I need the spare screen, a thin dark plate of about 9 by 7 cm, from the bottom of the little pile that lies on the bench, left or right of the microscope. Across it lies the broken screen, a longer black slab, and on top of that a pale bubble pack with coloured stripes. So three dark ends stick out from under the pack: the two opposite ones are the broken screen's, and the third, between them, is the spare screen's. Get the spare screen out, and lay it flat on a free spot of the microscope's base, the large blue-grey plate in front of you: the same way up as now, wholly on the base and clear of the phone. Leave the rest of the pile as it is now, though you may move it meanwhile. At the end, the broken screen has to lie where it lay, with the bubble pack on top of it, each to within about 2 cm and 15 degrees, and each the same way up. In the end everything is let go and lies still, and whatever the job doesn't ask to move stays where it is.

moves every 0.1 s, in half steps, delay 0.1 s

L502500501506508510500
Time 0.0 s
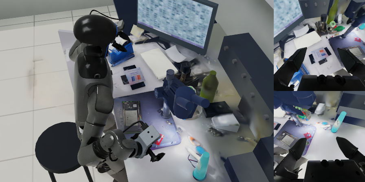C549 R518727383562561548556509417082e458724371 L493728517581556483485492401082e431725505

L504500501511518520500
L505504503519526530500
L507506506522530535500
L507508506523532537500e506416547
L506508508521532537500e512414542
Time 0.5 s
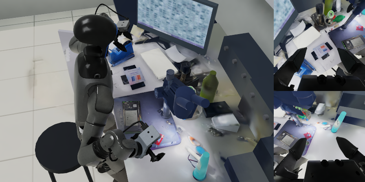C549 R518727383562561548556509417082e458724371 L494728518565573479469501405082e432716512

L508510502517534536500
L511510507518534532500
L506516510520536532500
L505520514520536532500
L503526519523536531500e536442512
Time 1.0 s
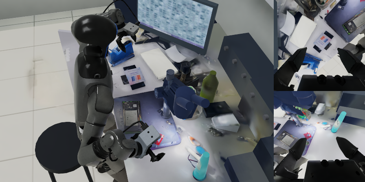C549 R518727383562561548556509417082e458724371 L494732519535591479443503418082e437699520

L503530521523538531500e539444508
L503542521520540526500
L506548522517544523500
L498574531514544518500
L495592536510544515500
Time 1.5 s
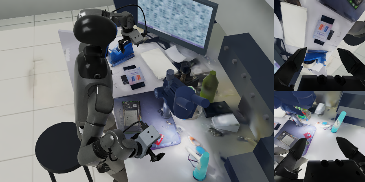C549 R518727383562561548556509417082e458724371 L493742523506599489420498441082e447689521

L489604534501538504500
L487608534493532496500
L488594528487520488500
L504574526487512480500
L522534518493504480500
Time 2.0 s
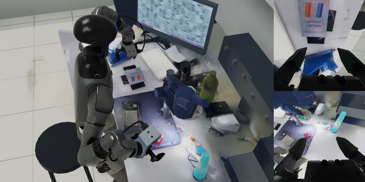C549 R518727383562561548556509417082e458724371 L485766530493599488407489465082e464685519

L537502510497502479500
L535488507500498484500
L517492507500498492500
L513492507502498494500
L511494505502496494500
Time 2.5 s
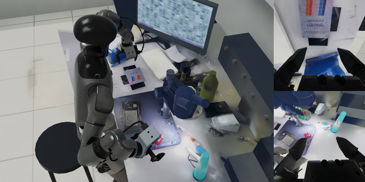C549 R518727383562561548556509417082e458724371 L488770531500599485405495468082e468689519

L511494507
L509494506
L509494506
L509494506
L509494506
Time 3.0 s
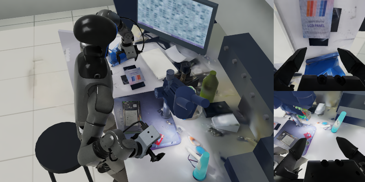C549 R518727383562561548556509417082e458724371 L488769530500599485406495468082e467688519

L508494508
L508494508
L508494508
L508494508
L508494508
L509496506
L508496502
L506498502
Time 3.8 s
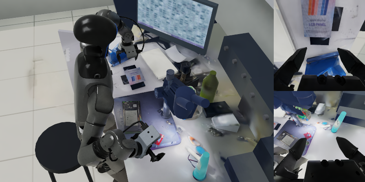C549 R518727383562561548556509417082e458724371 L489769531502599486406497467082e467688519

hold
hold
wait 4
L498498499e500498500
L497492503501500502500e494494500
L489482510503500505500e487488503
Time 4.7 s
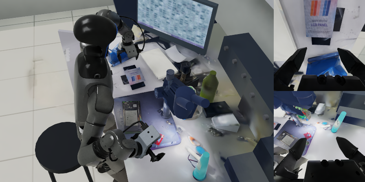C549 R518727383562561548556509417082e458724371 L490768531504599486406499466082e467688519

L479476515506500510500e478484505
L477472517508500510500e470482504
L469472515507498512500e463484507
L471472509505498512500e459488506
L472476503503500511500e457494505
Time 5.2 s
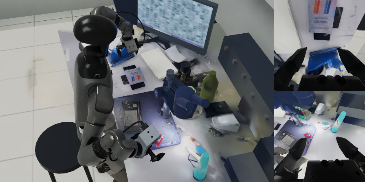C549 R518727383562561548556509417082e458724371 L489761535503599489407499464082e461685520

L472480495503500513500e457504505
L482484489501502511500e457512505
L501482482501504504500e464518505
L519482476499508498500e470526504
L512492470498508499500e472536505
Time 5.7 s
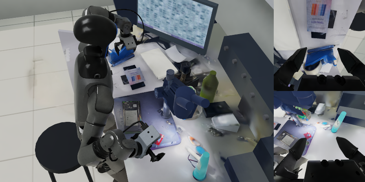C549 R518727383562561548556509417082e458724371 L488755533502599488407498462082e452686521

L496504470498506508500e482536506
L503500472500508506500e491530504
L516492477502508501500e497528503
L513494481502508501500e499520502
L507496489502506501500e502512501
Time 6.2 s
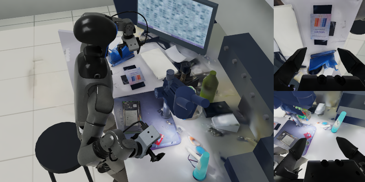C549 R518727383562561548556509417082e458724371 L492754526504599484406498465082e448694522

L503498497504506501500e502504501
hold
hold
hold
L502496501
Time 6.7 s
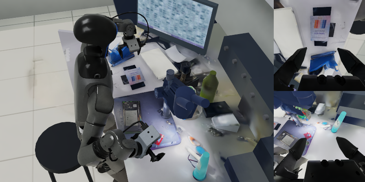C549 R518727383562561548556509417082e458724371 L492754525503599484406498466082e447696523

L502496501
L502496501
L502496501
L502496501
L503496503
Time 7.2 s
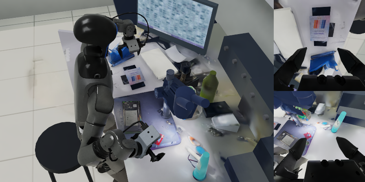C549 R518727383562561548556509417082e458724371 L492754525502599485406497467082e447696523

L505496503
L505496503
L503496503
hold
hold
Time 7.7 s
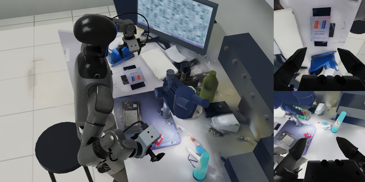C549 R518727383562561548556509417082e458724371 L492754525503599485405498467082e448696522

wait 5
L499526510
L497554518
L489586526
L480604528498498506500
L480596522500500506500
L479584515502500509500
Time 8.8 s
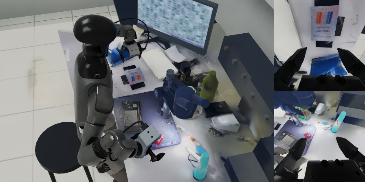C549 R518727383562561548556509417082e458724371 L493767529506599485406501466082e450705522

L486562507502502507500
L490548499
L493532496
L496526493
L500518494
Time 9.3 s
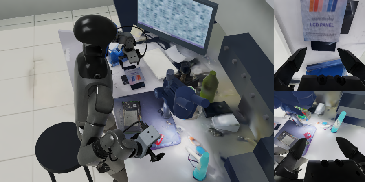C549 R518727383562561548556509417082e458724371 L491778531504599486406499466082e452712520

L498516493
L500510494498502501472
L498508493498502501472
L500504494498502501484
L498504493499502502488
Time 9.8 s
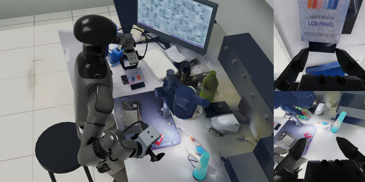C549 R518727383562561548556509417082e458724371 L492780531504599486406499466067e453714520

L498504493499502502488
L498504493499502502488
L498484493
L498462493
L500444494
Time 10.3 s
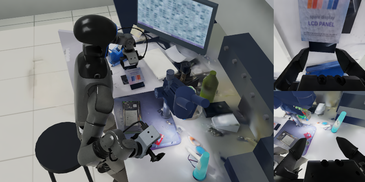C549 R518727383562561548556509417082e458724371 L490779531502599487406497467067e452713520

L512436493495500495490
L527442499495486495490
L538450504495472495490
L549468511497458495490
L551484518499452498490
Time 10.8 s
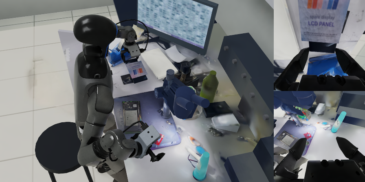C549 R518727383562561548556509417082e458724371 L494767532503599487409497458067e452707522

L550498522498448499490
L537508524499448504490
L536506528501448504490
L538504529501448504490
L535516526501452504490
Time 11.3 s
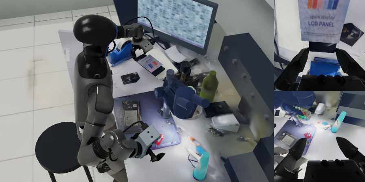C549 R518727383562561548556509417082e458724371 L507766537511599488431499427067e462711520

L529528524500456506490
L514534516501472504490
L503534513503486505490
L498526506
L504516501
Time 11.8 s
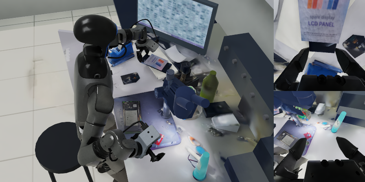C549 R518727383562561548556509417082e458724371 L511772540511599490452497413067e471715517

L506508502
L506506500
L507504498502504499516
L505502497502504499516
L505502495502504501511
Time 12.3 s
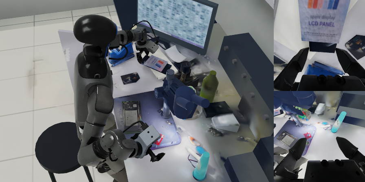C549 R518727383562561548556509417082e458724371 L511774541511599491452497412075e472715516

L507500496
L507498498
L505498497
L505498497
L507498498
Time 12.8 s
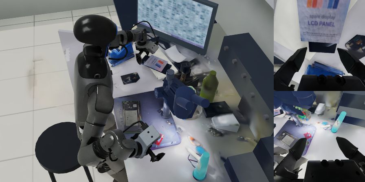C549 R518727383562561548556509417082e458724371 L511774541511599491452498413081e472715516

L505500497
L502478501
L500454500
L494442492491502485500
L492440481481502470500
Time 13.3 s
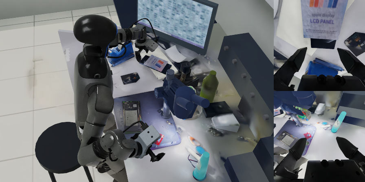C549 R518727383562561548556509417082e458724371 L509770542510599492451498413081e469714518

L497446470469502453500e418474522
L507448467466502441500e420478512
L501464451468486440500
L493472440474472441500
L491478433485456455500
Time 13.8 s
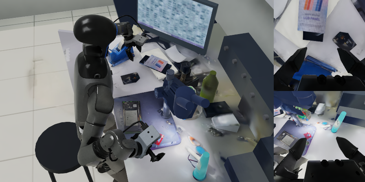C549 R518727383562561548556509417082e458724371 L502765538533591476454494411081e452710521

L491484431493446465500
L487494432499442479500
L476504434503440490500
L469514436504440499500
L461522436504440507500
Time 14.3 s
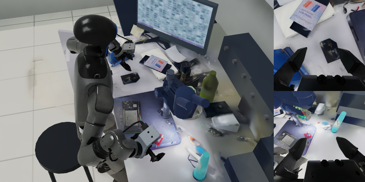C549 R518727383562561548556509417082e458724371 L495767522559581494498495400081e429718509

L462524440504448509500
L465522445503456511500
L481514464502476507500
L491508473499494504500
L498502485
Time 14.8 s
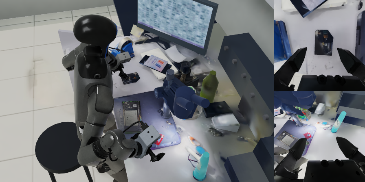C549 R518727383562561548556509417082e458724371 L488771514553583518533499406081e425728494

L500502484
L500502485
L500502485
L500502485
L500502485
L500502485
L501500488
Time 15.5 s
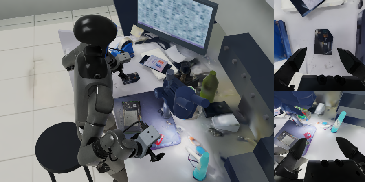C549 R518727383562561548556509417082e458724371 L488772513552583518533499405081e425728494

L502500492
L500500492
L500502492
L502500492
L500502492
L500502494
L502500494
L502500494
L500502494
L502500494
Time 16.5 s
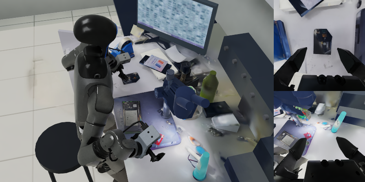C549 R518727383562561548556509417082e458724371 L488771513552583517532499405081e425728494

L502500494
L502500494
L502500494
L502500494
L502500494
L508516494496504499500
L516534496496506499500
L519542499496506499500
L516538500
L513528499
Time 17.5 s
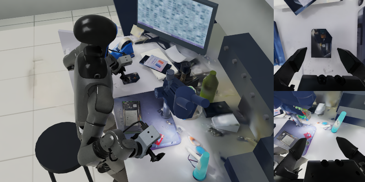C549 R518727383562561548556509417082e458724371 L490776512554583514530497405081e426729495

L510522501
L508516500
L506512500
L504508499
L504508499
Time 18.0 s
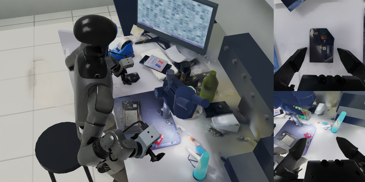C549 R518727383562561548556509417082e458724371 L492780513553584513529496404081e428730495

L507508498
L505508497
L501508496
L499506496
L497506495499502502467
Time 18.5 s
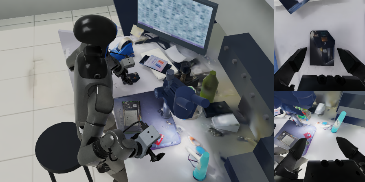C549 R518727383562561548556509417082e458724371 L493781514554583514530497404081e429731496

L497506495499502502467
L498506493497502503479
L495506495497500503483
L495506495497500503483
L495506495497500503483
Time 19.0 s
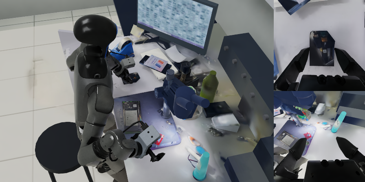C549 R518727383562561548556509417082e458724371 L494781514555583514529497404066e429731496

L496484493
L496460493
L504434486499510502490
L514422485502520499490
L523442467501538498490
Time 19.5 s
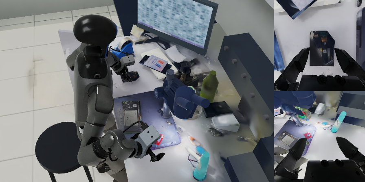C549 R518727383562561548556509417082e458724371 L493774512553584511525497403066e430730498

L533464455499550498490
L537482448498558499490
L539492438498560499490
L536496441498560499490
L534500443498560501490
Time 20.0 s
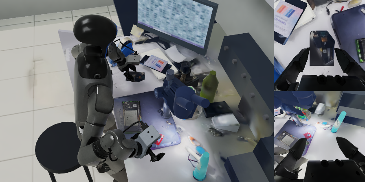C549 R518727383562561548556509417082e458724371 L501767502554584490485498401066e436725508

L534502443498560501490
L534504443500560500490
L533506445500560500490
L533508447499560502490
L530510448499560502490
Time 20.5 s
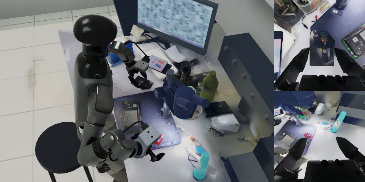C549 R518727383562561548556509417082e458724371 L509766489544583467442498419066e449720516

L528512449501560502490
L527512451501560502490
L529512452501560502490
L526512457501554502490
L524510465504548501490
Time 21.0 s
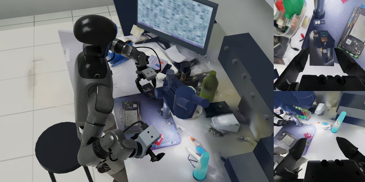C549 R518727383562561548556509417082e458724371 L516767477524583450412497453066e464719517

L515506481504528499490
L510502494502512499490
L506498500
L511494499
L511492499
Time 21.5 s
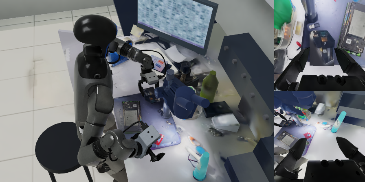C549 R518727383562561548556509417082e458724371 L517769473514584447405496468066e470720515

L511492499
L511492499
L513492499
L513492499
L511492499
L511492499
L511492499
L511492499
L511492499
L511492499
L511492499
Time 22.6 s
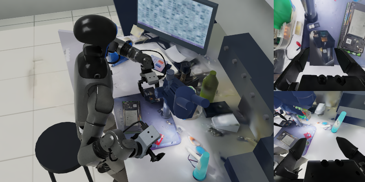C549 R518727383562561548556509417082e458724371 L517769473514584447405496468066e470720515

L509494498
L509494498
L506494500
L506494500
L506496500
L506496500
L506496500
L506496500
L506496500
L506496502
L504496501
hold
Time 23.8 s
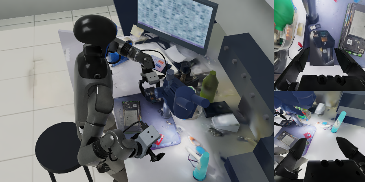C549 R518727383562561548556509417082e458724371 L518769473515584448405497468066e471720514

hold
L502514492
L502530484501502498490
L500536485
L496538493
L494528498
L494522498
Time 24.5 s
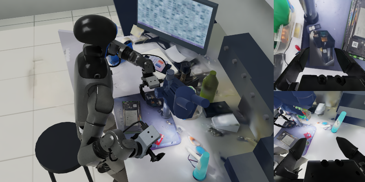C549 R518727383562561548556509417082e458724371 L519773471516584447405498469066e472722512

L496516501
L496514499
L494514500
L494514498
L494510498499500502516
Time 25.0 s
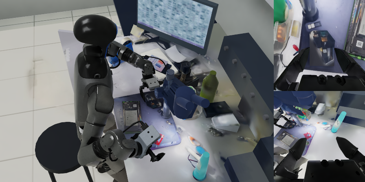C549 R518727383562561548556509417082e458724371 L519776471516584448405498469066e472724512

L494506498499500502516
L494504498499500502512
L494504500
L494486500
L494466500
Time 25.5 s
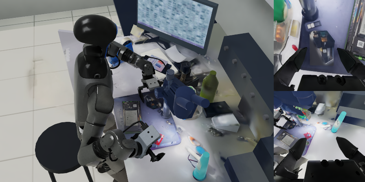C549 R518727383562561548556509417082e458724371 L519776471516584448405498469081e472723512

L494448515501494502500
L497436528501490502500
L494452561507480506500
L490468584511472507500
L488480600514466510500
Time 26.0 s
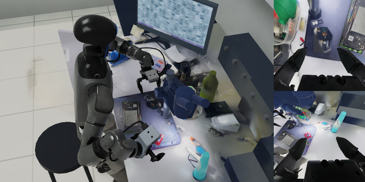C549 R518727383562561548556509417082e458724371 L517767479517587454408498462081e469717516

L487484602514466510500
L489484603514466510500
L488488609513466512500
L487486610513464512500
L485488612511464511500
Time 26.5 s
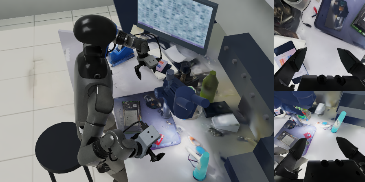C549 R518727383562561548556509417082e458724371 L514765503519593470420497440081e463710521

L485488612511464513500
L485488612513464514500
L486488616515464514500
L479492621516464517500
L476496607514468516500
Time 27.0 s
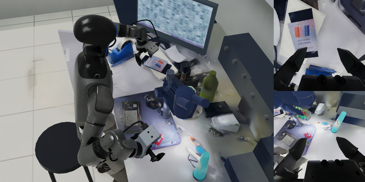C549 R518727383562561548556509417082e458724371 L512762527517597483438497422081e464706522

L475500593512474516500
L479502556508484510500
L482504530504492507500
L487504511503496505500
L489502510
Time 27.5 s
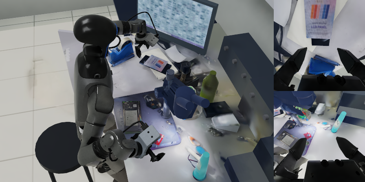C549 R518727383562561548556509417082e458724371 L510761540513599490449498414081e467705521

L492502508
L492502508
L492502508
L494502507
L494502507
L492500506
L492500506
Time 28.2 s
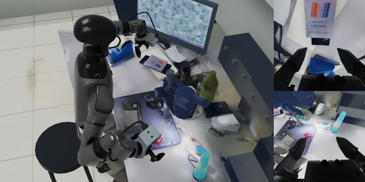C549 R518727383562561548556509417082e458724371 L510762540512599491449498414081e467705521

L492500506
L492500506
L492500506
L492500508
L492500508
L492500508
L492500506
L494500509
L494502507
L494502507
L495502503
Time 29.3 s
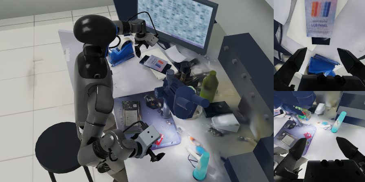C549 R518727383562561548556509417082e458724371 L510761541512599491450498414081e468706521

L495502503
L495502503
L495502503
L499522504499502502500
L503542503501504502500
L503550505501504502500
L502544509503504503500
L500536508
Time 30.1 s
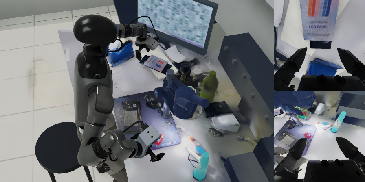C549 R518727383562561548556509417082e458724371 L511768540511599489447497415081e470709520

L496530507
L496520507
L497516505
L497512505
L497510503
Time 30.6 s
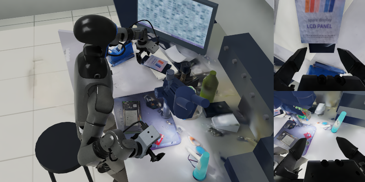C549 R518727383562561548556509417082e458724371 L511773540511599490447497415081e473712518

L497506503501500502473
L497504503501500502473
L497502503501500502485
L495502503501500502488
L495502503501500502488
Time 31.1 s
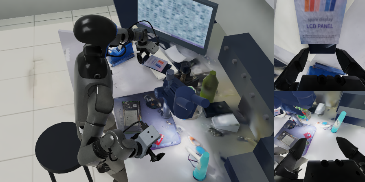C549 R518727383562561548556509417082e458724371 L512774540511599490447497415067e473712517

L495502503501500502488
L495502503
L495502503
L495502503
L495502503
L495482503
L495462503
L482458491502516501490
L468466479498530499490
L463480469495542497490
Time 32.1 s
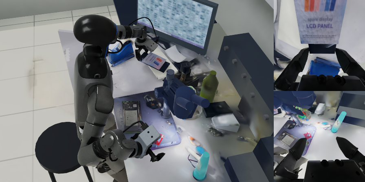C549 R518727383562561548556509417082e458724371 L508769541507599493443498418067e469709520

L470486463493548494490
L468492465496548493490
L467492467496548493490
L465492468496550493490
L467492469496550493490
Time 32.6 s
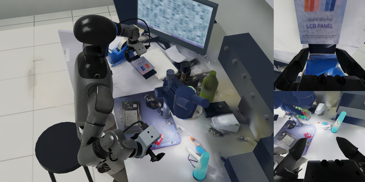C549 R518727383562561548556509417082e458724371 L496769535502599489418495443067e457703523

L472504472496542493490
L480518474496536493490
L491528485497520495490
L494534498501510498490
L495538503
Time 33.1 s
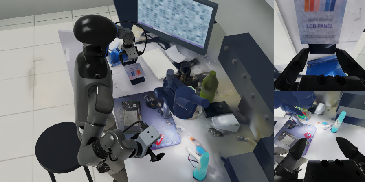C549 R518727383562561548556509417082e458724371 L490772529502599485406497467067e453701523

L496536509
L496532507
L494528507
L492522506
L494516507
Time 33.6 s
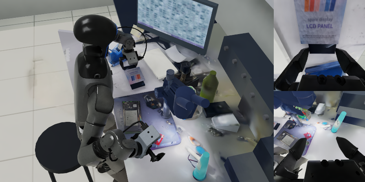C549 R518727383562561548556509417082e458724371 L490779529502599485405497468067e455707522

L494512507
L497510505
L495506503499498502515
L497502503500498500515
L494502500499498502511
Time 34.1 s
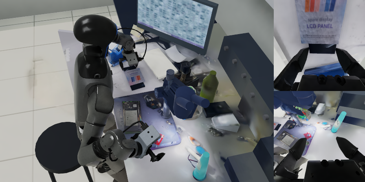C549 R518727383562561548556509417082e458724371 L490781530502599485405497468075e455709522

L496502501
L493502502
L495502503
L493502502
L493502502
L494502500
L493484504
L492464506
L494448507
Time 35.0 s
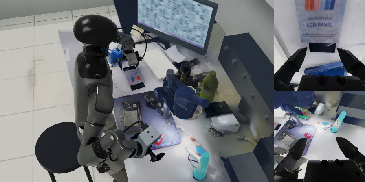C549 R518727383562561548556509417082e458724371 L490780531501599486405497468081e455707522

L501440504
L503440505
L501444502
L504464499
L505482497
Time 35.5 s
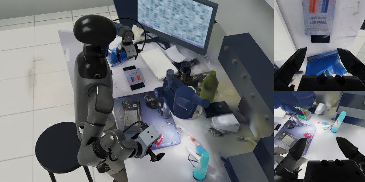C549 R518727383562561548556509417082e458724371 L488768533500599487405496468081e453698523

L505494497
L502496501
L503496503
L503496503
L501496502
L503496503
L504496501
L501496502
L503496503
L503496503
L503496503
L504496501
L503496503
L503496503
L503496503
L503496503
L503496503
hold
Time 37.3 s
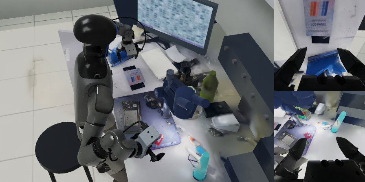C549 R518727383562561548556509417082e458724371 L489767532501599486405496468081e453697523

hold
hold
hold
hold
hold
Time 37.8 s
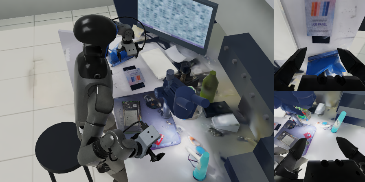C549 R518727383562561548556509417082e458724371 L489767532502599485406497467081e453697523

hold
hold
hold
hold
hold
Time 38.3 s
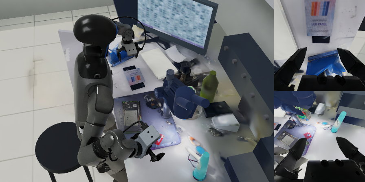C549 R518727383562561548556509417082e458724371 L489767532502599485406497467081e453697523

hold
hold
hold
hold
hold
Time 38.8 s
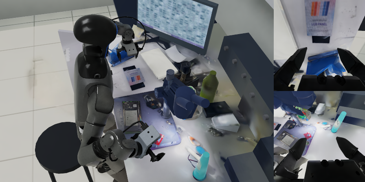C549 R518727383562561548556509417082e458724371 L489767532502599485406497467081e453697523

done
